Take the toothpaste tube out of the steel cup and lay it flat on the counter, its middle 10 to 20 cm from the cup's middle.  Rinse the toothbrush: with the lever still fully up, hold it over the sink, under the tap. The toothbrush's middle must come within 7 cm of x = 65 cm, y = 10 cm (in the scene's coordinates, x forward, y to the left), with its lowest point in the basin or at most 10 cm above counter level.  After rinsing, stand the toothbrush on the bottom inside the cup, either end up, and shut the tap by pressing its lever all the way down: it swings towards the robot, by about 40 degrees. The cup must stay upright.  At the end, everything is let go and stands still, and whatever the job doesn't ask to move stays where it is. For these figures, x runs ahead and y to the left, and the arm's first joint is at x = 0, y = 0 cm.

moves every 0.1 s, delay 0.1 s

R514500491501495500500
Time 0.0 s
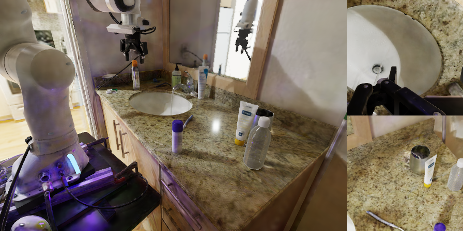C526 R449542481497600507411495545088e408441369

R529500482501490500500
R550499468502483500495
R566498457503479500495
R573497450503476500493
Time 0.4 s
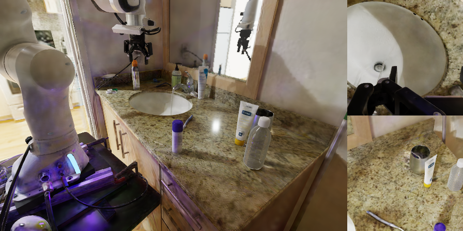C526 R457542477497600507407495535085e409441369

R573496447503474500500
R570495447503473500494
R568495448503472500500
R568495450503471500495
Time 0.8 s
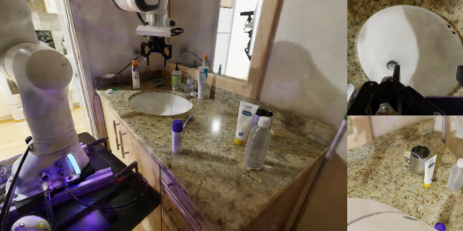C526 R479542464496600508401495515079e412441367

R570494452503471501500
R573495455503471501495
R575496457502472501500
R577498459502472502494
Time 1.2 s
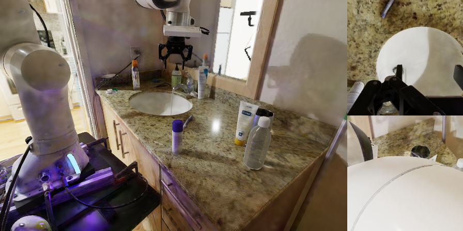C526 R500542447495599510401496487074e415441366

R577498460503472502500
R578500461503472502494
R580501461503473502500
R581503460503473502495
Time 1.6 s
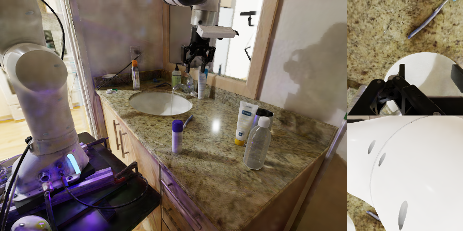C526 R521541432493599511408497461067e424442371

R582504461503474502500
R582508461503475502500
R583510461502475501500
R580514463502477501500
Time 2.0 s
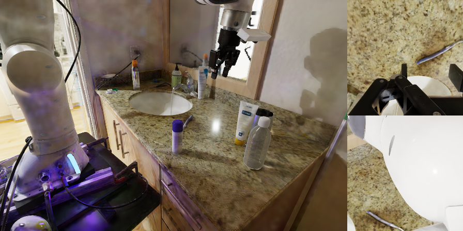C526 R546543416490599510423498437062e441449379

R578515464502478501500
R570515470503481502500
R563513475503484502500
R544508488503489502500
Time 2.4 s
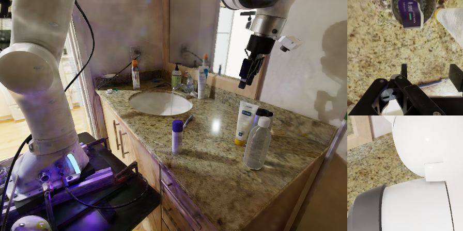C526 R566547403488599509436499423062e457459383

R527503498502493501500
R514499506502495501500
R507495509502497501500
R503494508503498501500
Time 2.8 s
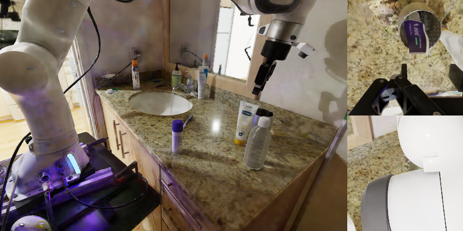C526 R574550400486599508441498419062e466467383

R502494505503498501500
R502496503503499501500
R501497503503499501500
R501497503503499501500
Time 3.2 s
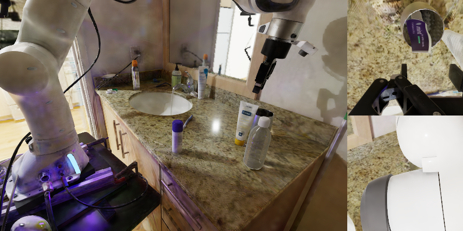C526 R575550400487599508442498419062e466467383

R501498503503499501500
R501498503503499501500
R501498503503499501500
R501498503503499501500
R501498503503499501500
R501498503
R502498502
R501499501
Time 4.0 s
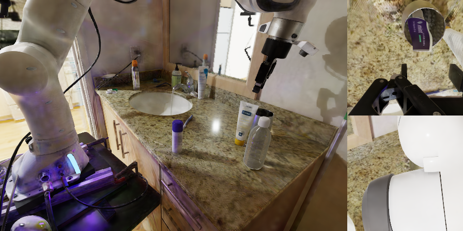C526 R575549401486599509442500418062e466467383

hold
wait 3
R500511500
R500522499
R501522499
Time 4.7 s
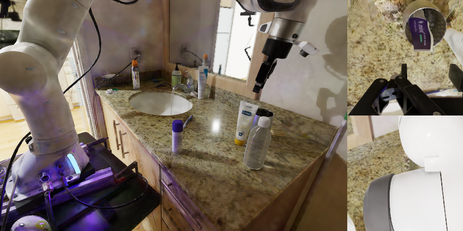C526 R575550401485598510443500418062e467468383

R501526499500502499500
R502525499
R501523499
R500519499
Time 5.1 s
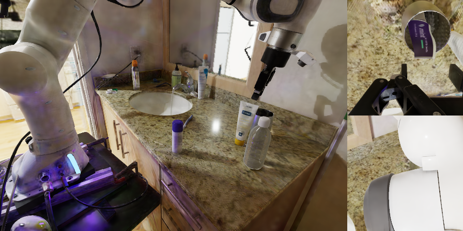C526 R575556401484598510442499418062e469470383

R500516499
R500514499
R500512500
R500512500
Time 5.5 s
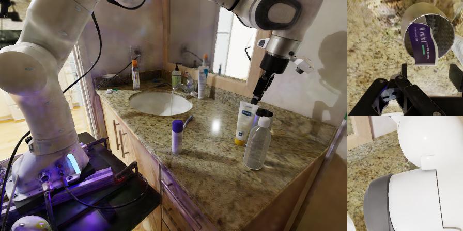C526 R575561401484598510442499419062e469471383

R500512500
R500512500
R500509499
R500506499
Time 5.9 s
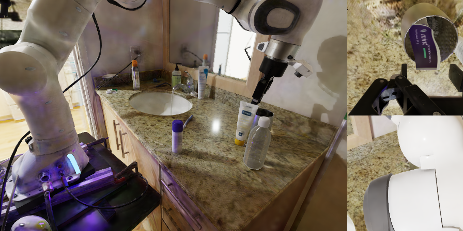C526 R575564401484598510442499419062e470471384

R500504499
R500503500
R498502500
R497500500
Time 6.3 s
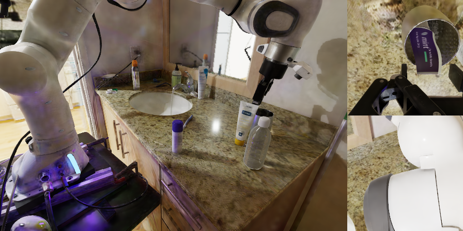C526 R576565401485598510441499419062e470472384

R496498500
R497496501
R497495501
R497495501
R497495501
R497495500
R497496500
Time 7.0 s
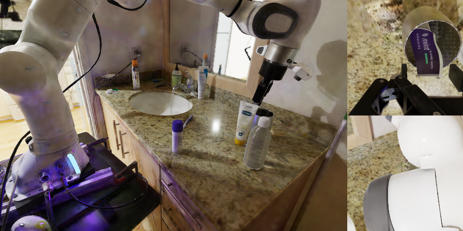C526 R576566401486598510441500419062e470471384

R497497500
R498499500
hold
hold
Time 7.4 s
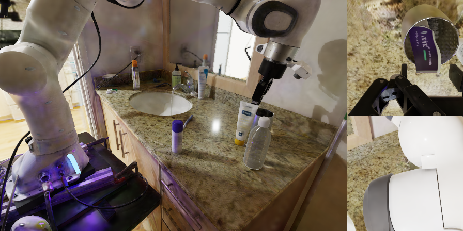C526 R575565401486598511441500419062e469470383

hold
hold
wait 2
R501501500499500500460
R500501500499500500460
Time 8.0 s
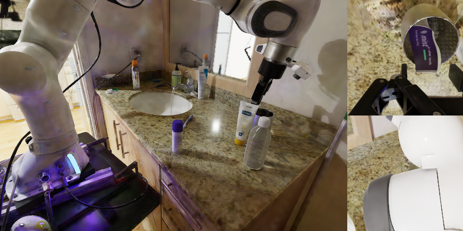C526 R575565401486598511441501419061e469470383

R500501500499500500460
R501501500499500500460
R501500500499500500460
R501500500499500500465
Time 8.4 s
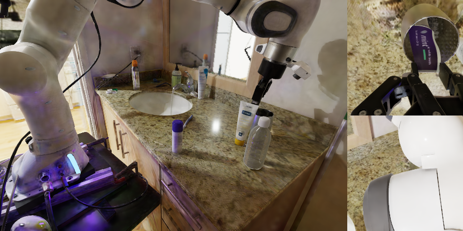C526 R575565401486598511441501419036e469470383

R501500500499500500465
R501500500499500500465
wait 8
R501500498
R501500498
R501500498
R501500498
R501500498
hold
hold
hold
hold
hold
hold
R503493497
R505484493
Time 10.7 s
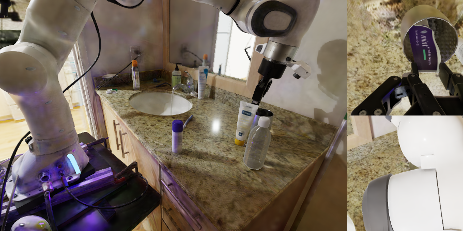C526 R575565401486599510441500419036e469470384

R504465493
R502450494
R500437497
R498430498
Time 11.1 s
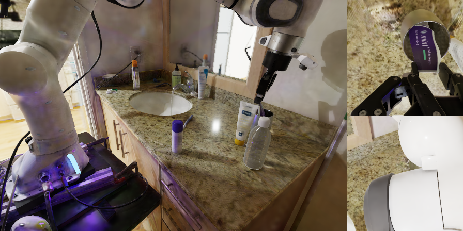C526 R577556399487599509441499419036e469470383

R494427501501501500490
R491428503500501499490
R479444516496501494490
R467459529492501489490
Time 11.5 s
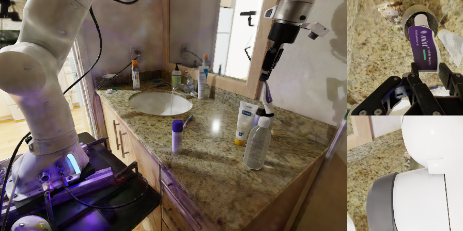C526 R577536400489599508440500420036e466467382

R454483543488501485490
R443501552487501483490
R435516552487501482490
R432525547487501481490
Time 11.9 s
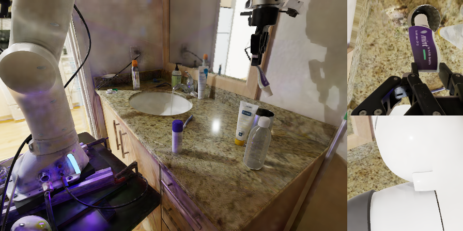C526 R571528412505600493438497421036e453457385

R434532541487501481490
R437535538488501480490
R444542534487501480490
R450547531487501479490
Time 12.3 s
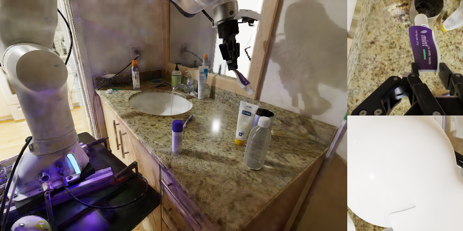C526 R557536427525593475436497423036e439450387

R460557524486501479490
R468564519486500480490
R478573512486501481490
R487580507486501482490
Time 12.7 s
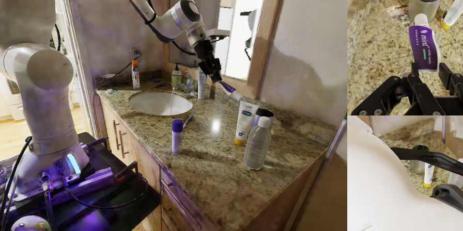C526 R546552435544580459434498425035e435450392

R494578504487501483490
R498575503488501485490
R501563502490501488490
R504552501493500491490
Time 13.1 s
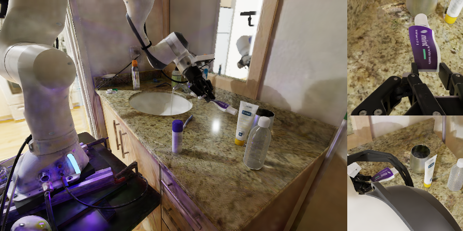C526 R543575435556564447432499427035e439458405

R506539501496500494490
R506530499498500496490
R505518500
R503510500
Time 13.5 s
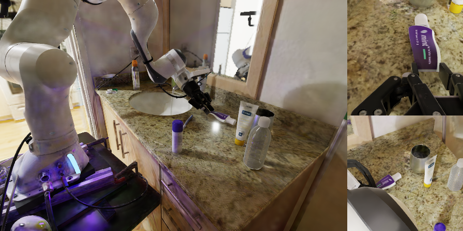C526 R544587435560557444431500427035e442466414

R501504501
R499502502
R498502501
R497502501
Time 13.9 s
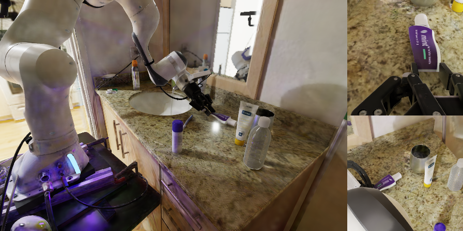C526 R545588435560556443431500427035e443468415

R497503500
R497503500
R497503500
R497503500
R497503500
R497503499
R497502499
R497502498
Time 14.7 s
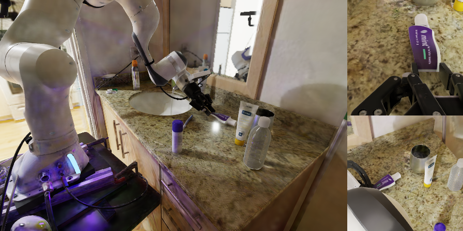C526 R545589436560557444432501427035e443468415

R497501498
R498500498
R498500498
R498500498
R498499498
R498499499500500501523
R499499499500500501523
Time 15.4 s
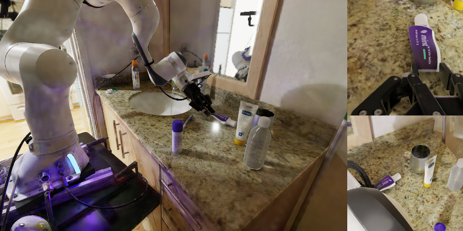C526 R545589436560557444432500427035e443468415

R499499499500500501523
R499499499500500501516
R498499499500500501507
R498499499
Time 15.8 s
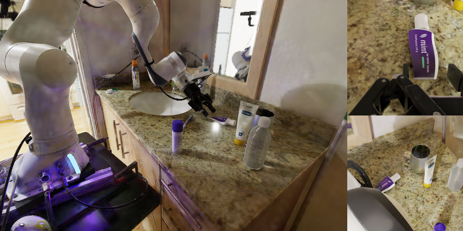C526 R545589435560557444432500427058e443468415

R498499499
R498499499
R498499499
R498499499
R498499499
R499499500
R493482505
R488465510501501501500
R477454507510514503500
R467449501519528506500
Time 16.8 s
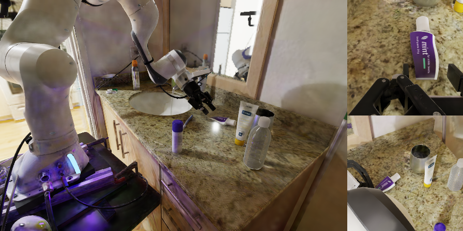C526 R544586437560558445432501427058e441466413

R462458493526540509500
R463468488530545511500
R466481484529549510494
R468489482526552510494
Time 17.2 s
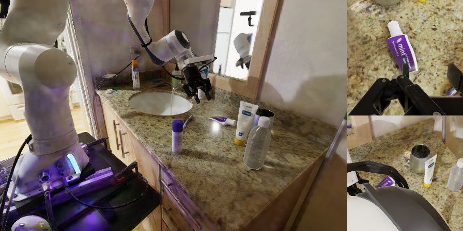C526 R535574436535576444410511458057e438458404

R467497483520553508486
R466502487515553508491
R468504492511548508486
R471505495508544507494
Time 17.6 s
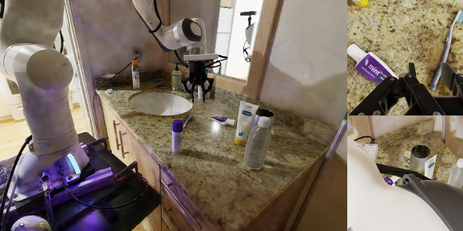C526 R526572428501589454401507510042e440454397

R480502499505530506495
R488500502502518504500
R493498505501509503500
R494498507500506502500
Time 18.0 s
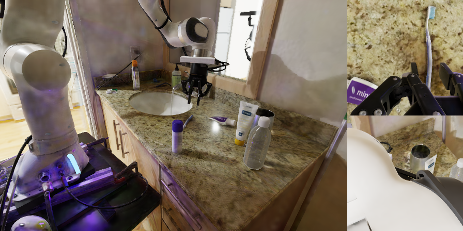C526 R521574426486591461407502537037e441454395

R495497507500504502500
R495497507500504502500
R495497507500503502500
R495497507500503502500
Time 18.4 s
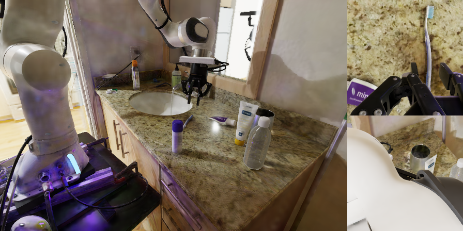C526 R521574426486591461408502539037e442454395

R495497507500503502500
R495497507500503502500
R495497507500503502500
R497498506500503502500
R499499504
hold
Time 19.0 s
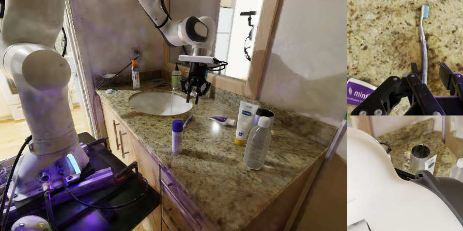C526 R520573428484591461409501540037e441454396

R501502500
R501503499
R502503499
R502503500
R502503500
R502503500
R502503500
R502503500
R500516500
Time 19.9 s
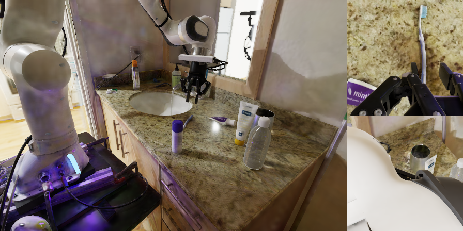C526 R519572428483591462409500541037e441454395

R498529501500502501500
R496539502
R497542503500502499500
R498539502
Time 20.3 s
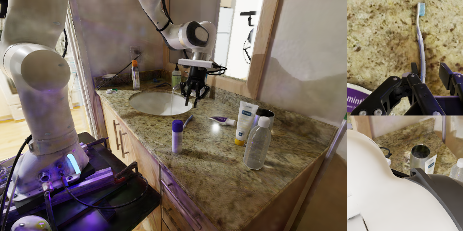C526 R518578428480590461410499543037e444456398

R498527501
R499521501
R500516501
R500515501
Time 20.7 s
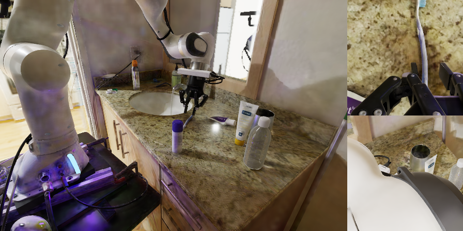C526 R518587428480590460410499544037e446460401

R500515500
R500515500
R500514499
R500513499
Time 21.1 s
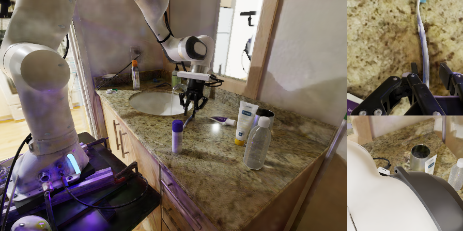C526 R518590428480590460410500544037e447461402

R500512500
R500511500
R500508500
R500506500
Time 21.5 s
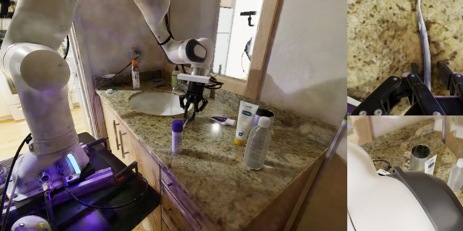C526 R518592428480590460410499544037e448462403

R500505500
R500504500
R500504500
R500504500
R500504500
R499503499
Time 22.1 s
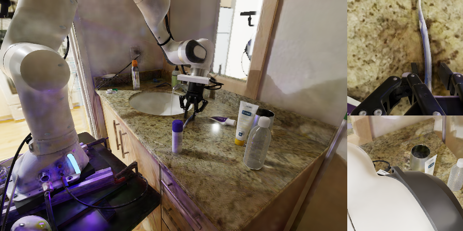C526 R518593429481590461410500544037e448462403

R498501499
R498499499
R499498499
R499498499
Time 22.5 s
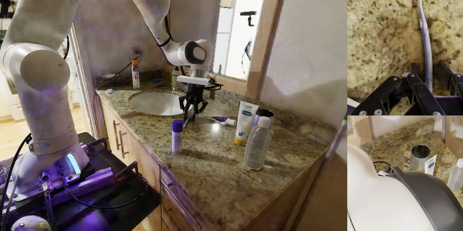C526 R518594428481590461410500544037e448462403

R499498499
R499498499
R499498499
R499498499
hold
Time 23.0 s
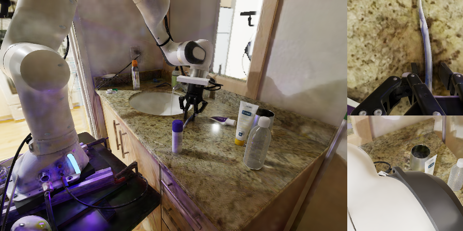C526 R518594428482591462410500544037e448462403

hold
hold
hold
hold
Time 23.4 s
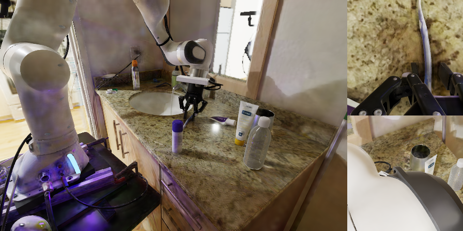C526 R517594428482591462410500544037e448461402

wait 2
R500500500500501500464
R500500500500501500464
R500500500500501500466
R500500500500500501476
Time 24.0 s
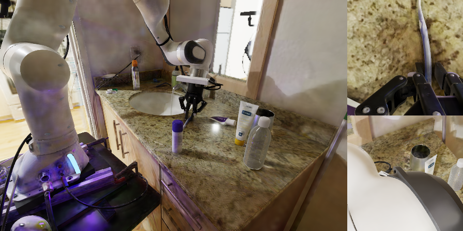C526 R517594428482591462410500544020e448461402

R500500500500500501485
R500500500500500501491
R500500500500500501492
R500500500500500501492
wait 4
R499487501
R500473501
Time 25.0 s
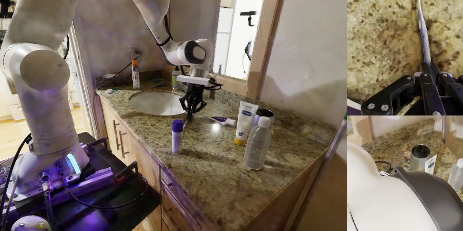C526 R517594428481591462410500545009e447461402

R500454507501508499492
R500439513502516497492
R500442522504530494492
R500452528504541492492
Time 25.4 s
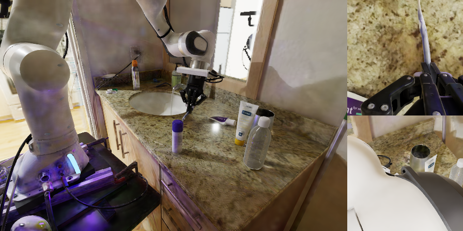C526 R517583431478591465415500552009e445458399

R499468531504548491492
R499481532504552491492
R499490532502553491492
R501494534502554489492
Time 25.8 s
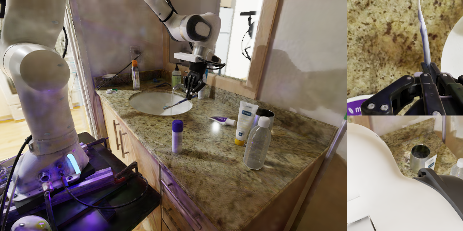C526 R516572440473595483448500585009e442454395

R502498535500554488492
R500500535499554488492
R497503534498554488492
R497506533497555488492
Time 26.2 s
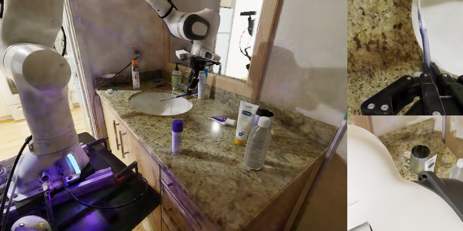C526 R517570452477597497499502600009e440453395

R496509533496554488492
R496511533496553488492
R495514535496550489492
R496517537495548489492
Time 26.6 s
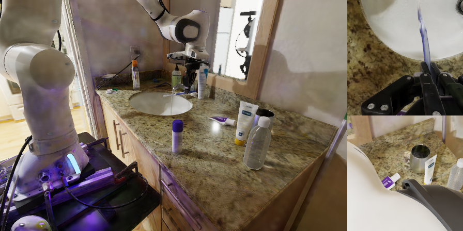C526 R516572463487599504550503586009e437453397

R496522541495542491492
R497527544494536492492
R500527540494527493492
R504525537494521493492
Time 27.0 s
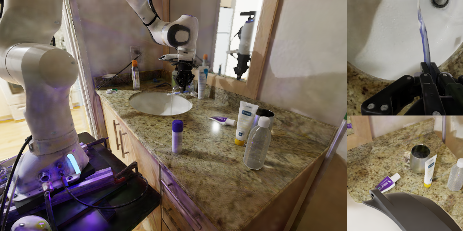C526 R511577475494600504581502558009e434455403

R509518524495513494492
R512511514496507495492
R513505506497504495492
R512502501498502496492
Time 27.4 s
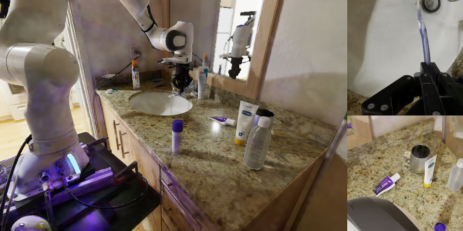C526 R510581482496600502588502547009e434459410

R509501500498501496492
R507502501498501496492
R506502501498501497492
R506502501498500497492
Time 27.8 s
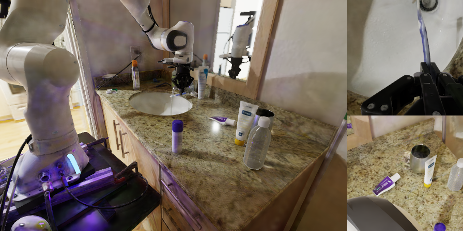C526 R511581482497600502589502546009e435460410

R506502502498500497492
R506502501498500497492
R506502501498500497492
R506503501498500497492
R506503501498500497492
R506503501498500497492
R506503501498500497492
R506503501498500497492
R505503501498500497492
R504502501498500497492
R503502501
R503501500
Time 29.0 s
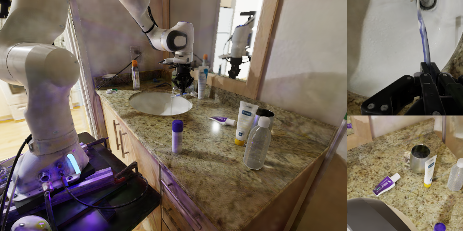C526 R512582482498600501589501546009e434460411

R503500500
R503500500
R503500500
R502500500
R502500499
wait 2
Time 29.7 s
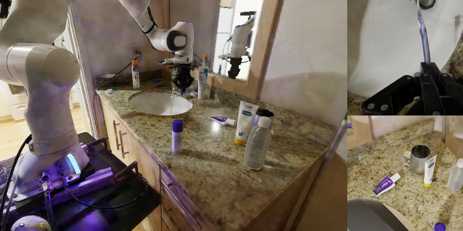C526 R512582483499600500589501546009e434461411

R505494485
R509488471
R516477451499500499492
R519467435498500499492
R525456430495499498492
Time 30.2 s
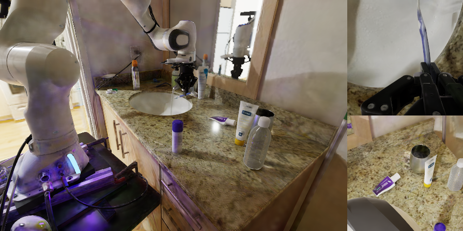C526 R518580476502600498590499544009e434459409

R528449429491498497492
R531445434488498497492
R534446439485498496492
R538447443484499495492
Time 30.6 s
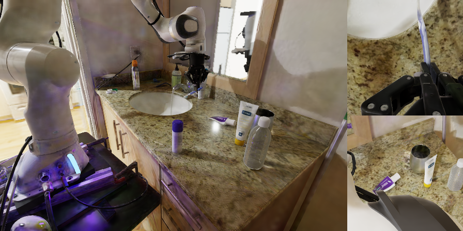C526 R530566456509599488589498545009e434454401

R542448445483500494492
R545450446482500493492
R547450446481500493492
R549451446480501493492
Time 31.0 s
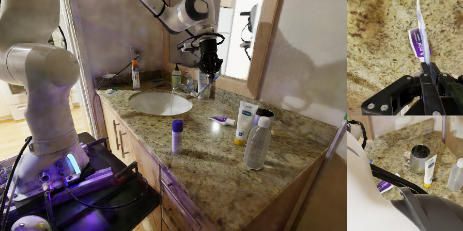C526 R544550439517594471589498546009e435453398

R551453446480501492492
R554456446479500492492
R555459445478500493492
R555466444479499494492
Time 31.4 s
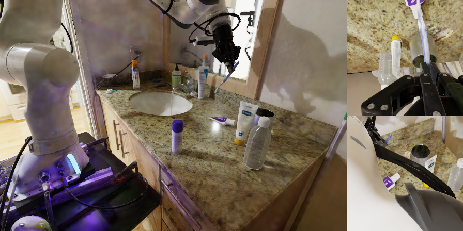C526 R559535423527585454589497545009e437454399

R554472444479499494492
R548482448482499496492
R542490453484499497492
R529497469489499499492
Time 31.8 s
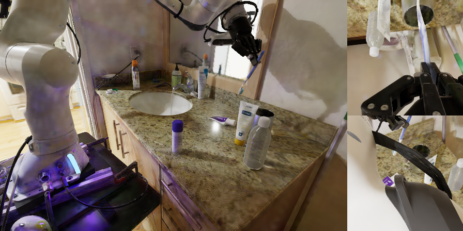C526 R574526407533572439590497544009e442458403

R519500484493498500492
R510501494497498502492
R506501499498497502492
R504500498499497503492
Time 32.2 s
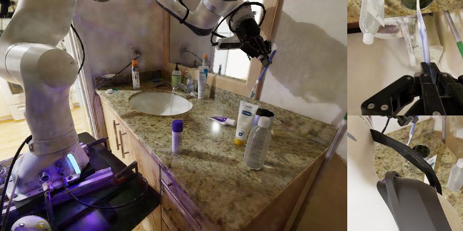C526 R579526401534566434590498544009e445461405

R503501497499498503492
R503501497500498503492
R502502496500498503492
R502502496500498503492
R502502496499498503492
R502502496499498503492
R502502496499498503492
R502502496500498503492
R508503483500498503492
R515503471500498503492
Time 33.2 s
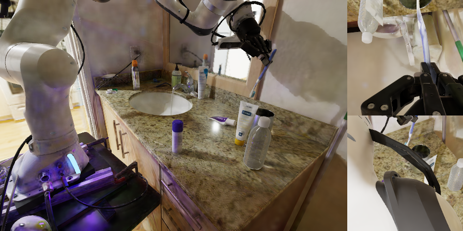C526 R580525402534566433590498544009e445462405

R521505459500498502492
R525506452
R519521461
R512535473500498503492
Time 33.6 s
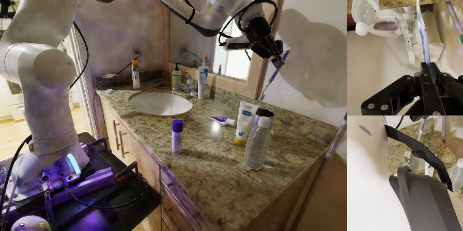C526 R586525391534566433590498544009e448462403

R503549490500498503492
R498556503500498503492
R495560509
R493560511
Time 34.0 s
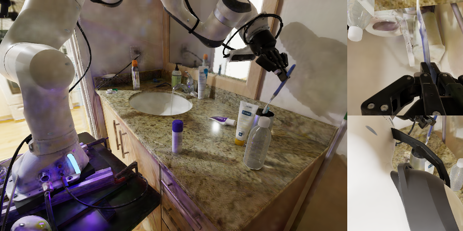C526 R588536387534565433589500546009e451465404

R493556510
R493552508
R493544507503501501492
R493538506503501501492
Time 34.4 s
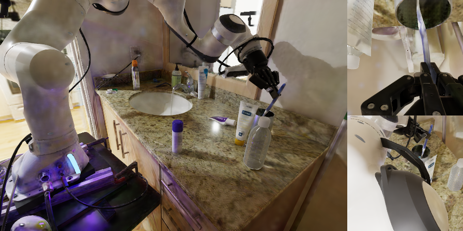C526 R587552390535565432589501546009e453470408

R494526504504501501492
R495517502504501501492
R495511501504501501492
R495508501504501501492
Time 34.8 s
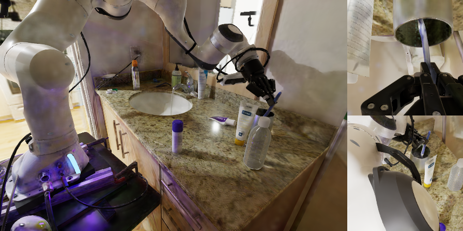C526 R587558391535564432589501546009e455472410

R495508501504501501492
R494508501504501501492
R494508501504501501492
R494508500504501502492
R494508500504501502492
R494508500504501502492
R494508500504501502492
R494508500504501502492
R494508500504501502492
R495507500504500502492
R496505501503500501492
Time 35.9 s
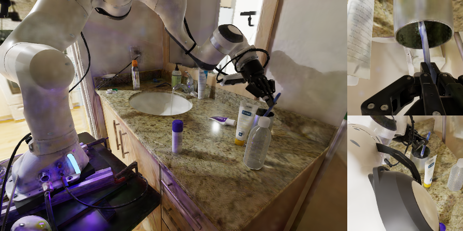C526 R586559391535565432589500546009e455472410

R497503501
R497501501
R497500501
R497500501
R497500501502500501526
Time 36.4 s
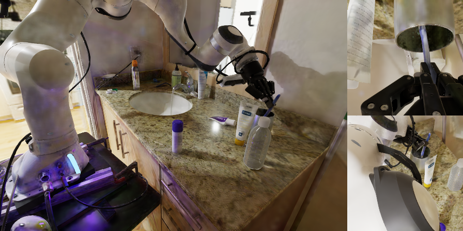C526 R586560390534565433589500546009e455472410

R497500501502500501526
R497499501502500501525
R498500500501500501516
R498500500501500501507
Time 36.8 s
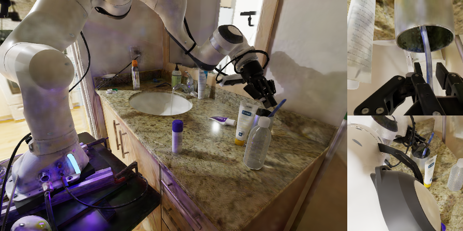C526 R586560391534566433589500546031e455472409

hold
hold
hold
hold
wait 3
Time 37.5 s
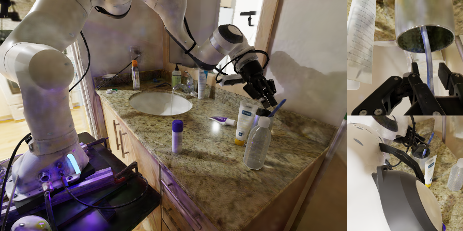C526 R585560391534567434589500545034e455472409

R494487510
R489474521
R477462540502499501500
R466454556504499502500
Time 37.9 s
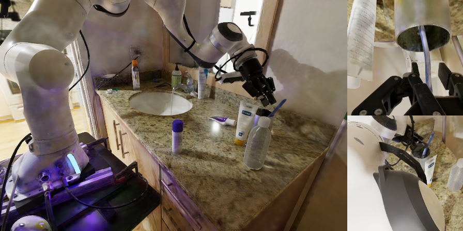C526 R584557394534568435589499546034e453470408

R456462570508498503494
R449473576511497504494
R446485576513496505491
R444492573514496505500
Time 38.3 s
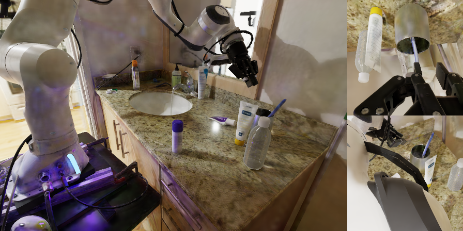C526 R574546415535575444587496549028e445463407

R443495571515497505492
R443496570515498505500
R444496570515499505493
R444496570515499505500
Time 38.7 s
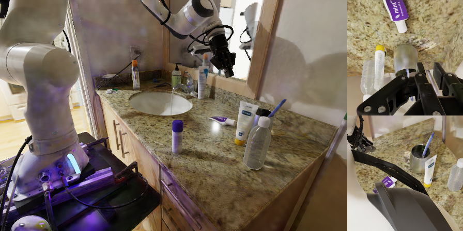C526 R558544440534585460584492554020e437457404

R445496570515499505491
R446497570515499505495
R447497570515499504492
R448498571515499504500
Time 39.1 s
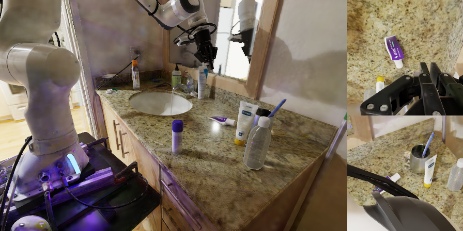C526 R542542463530592477581487557010e433454402

R452500574515498504493
R456502576515498504500
R467508580515499503493
R477513584515499503500
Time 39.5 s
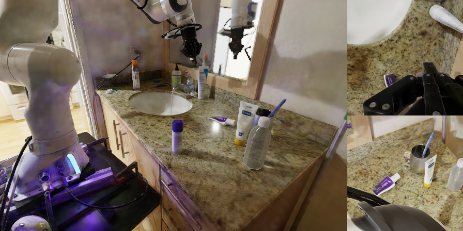C526 R525540487526596495579482559003e430453403

R495522584513500503500
R510532584510500502500
R522537576508500501500
R529539569506500501500
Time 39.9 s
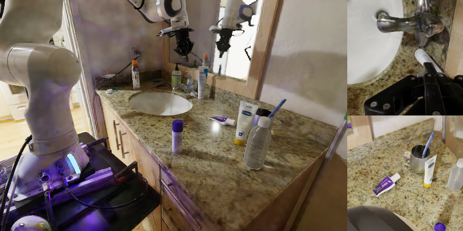C526 R518541507522597510578477557000e430456408

R526533547
R521524530
R515516516
R510511510
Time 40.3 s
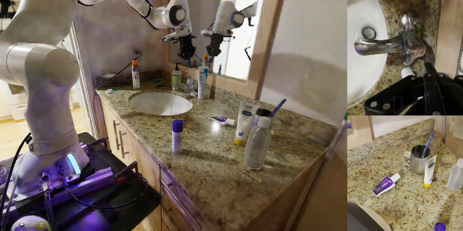C526 R523548522520597516578474556000e436467418

R507510506
R505512504
R504514503
R504515503
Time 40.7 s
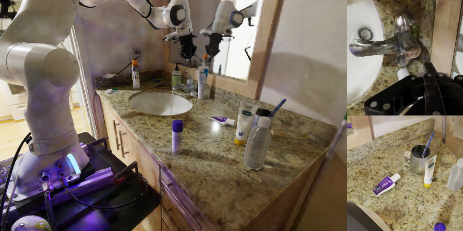C526 R524547524521596517578473556000e436468419

R504515503
R504515502
R504515502
R504515502
R505515502
R504515502
R504513502
R504511502
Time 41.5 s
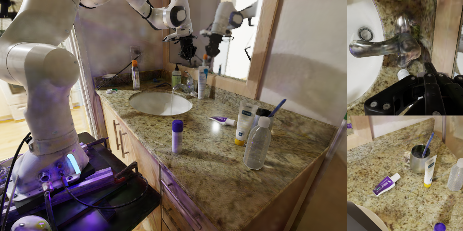C526 R524548524521596517578473556000e437469419

R504509502
R503508501
R503508501
R503509501
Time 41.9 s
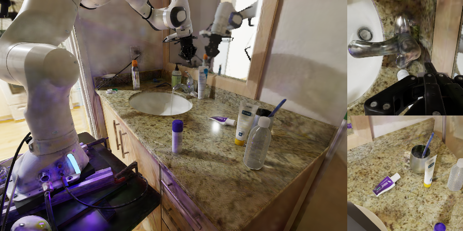C526 R524549524521596517578473556000e437469420

R503509500
R503509500
R502509500
R502509500
R502509500
R502509501
R503523502
R504535504
R496535498
R489528493
R482522487
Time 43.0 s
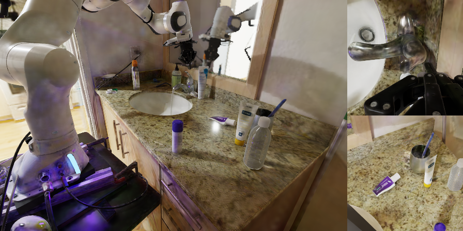C526 R524555524520597515579475556000e437471421

R475517482
R472517479
R471517476
R473519475
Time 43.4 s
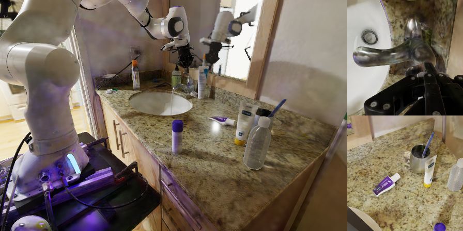C526 R520560523520597517578474557000e435469420

R479517479
R483516481498502499500
R486515483498502498500
R488515485498502498500
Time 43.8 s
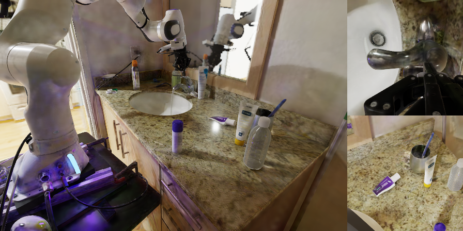C526 R515564520519597517578475557000e433466418

R490514485498502498500
R491513486498502498500
R492513487498503498500
R492513487498503498500
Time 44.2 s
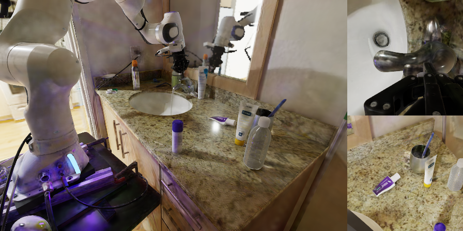C526 R513567518519597517578475557000e432465418

R493511488498502498500
R494511488498502498500
R494511488497502498500
R494511488497502498500
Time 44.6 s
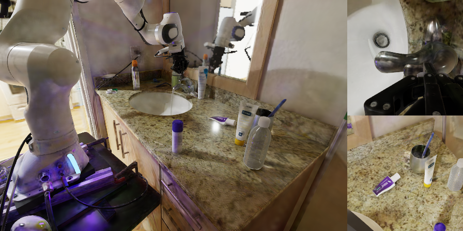C526 R512567518519597518578474557000e432465417

R494511488497502498500
R494511488497502498500
R494511488497502498500
R495511488497502498500
R495511488497502498500
R495511488497502499500
R495511488497502500500
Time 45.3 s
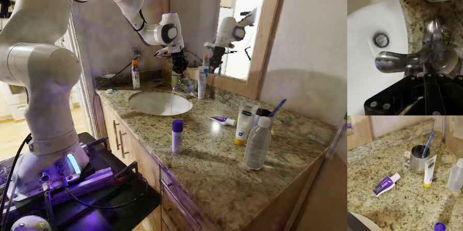C526 R512567518520596518578473557000e431464417

R496511488497502500500
R496511489497501500500
R496511489497501500500
R496511489497501500500
R496511489497501500500
R496511489497501500500
R496511489497501500500
R497510490497501500500
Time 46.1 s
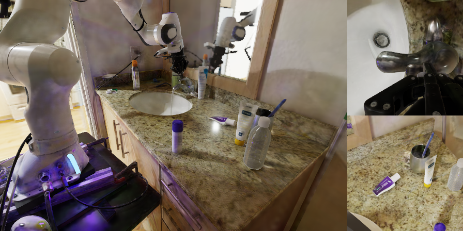C526 R512567518520596518578473556000e431464417

R497510490497501500500
R497510490497501500500
R497510490497501500500
R497510490497501500500
R498510490497501500500
R498510491497501499500
R498510491497501499500
R498510491497502500500
R498510491497502500500
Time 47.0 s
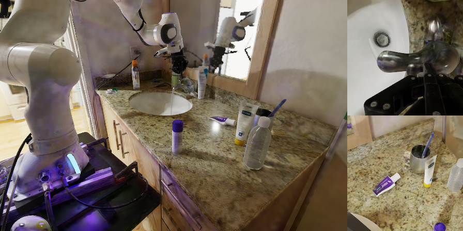C526 R511567517521596518578473557000e431464417

R498510491497501500500
R496494489497501500514
R493477488497501500500
R482459480497501500540
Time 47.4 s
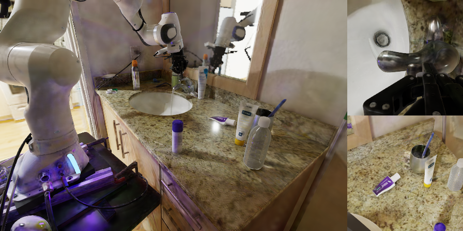C526 R511567517521596517578473556007e430463416

R472442475498501500538
R466436472499501500540
R464438470500501500540
R474457475500501500540
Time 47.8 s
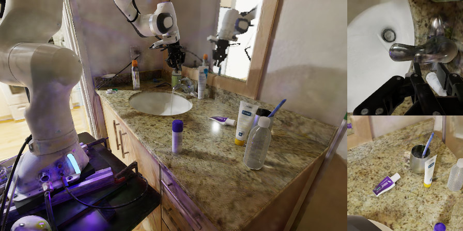C526 R505555513521597515578474557034e427457410

R485475481500501500540
R494489487499501500540
R500496492499502499533
R502497496499501499524
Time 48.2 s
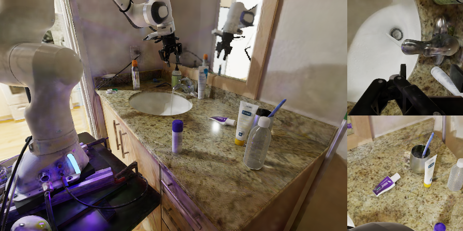C526 R499547508520597516578475557064e424451401

R503494498499501498515
R503492500500501498506
R503492500
R503492500
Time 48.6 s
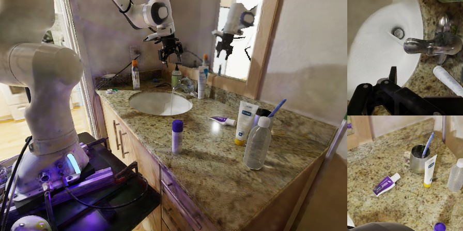C526 R499548507519597515579476557088e423451401

R504492500
R504491500
R504491500
R504491500
R504491501
R504491501
R503492501
R502492501
R502493501
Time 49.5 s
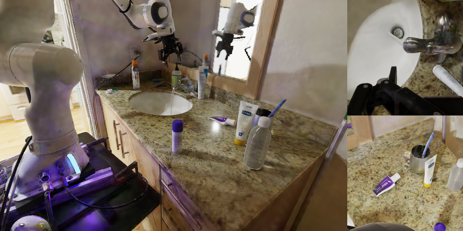C526 R499548507520597515579475557088e423451401

R502493501
R502493501
R503493501
R502494501
R502495501
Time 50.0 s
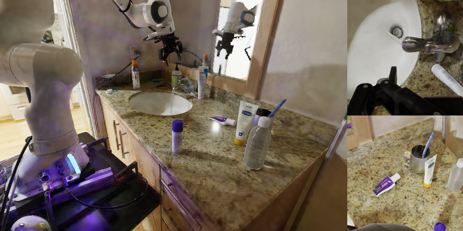C526 R499547507521597515579474556088e423451401

done
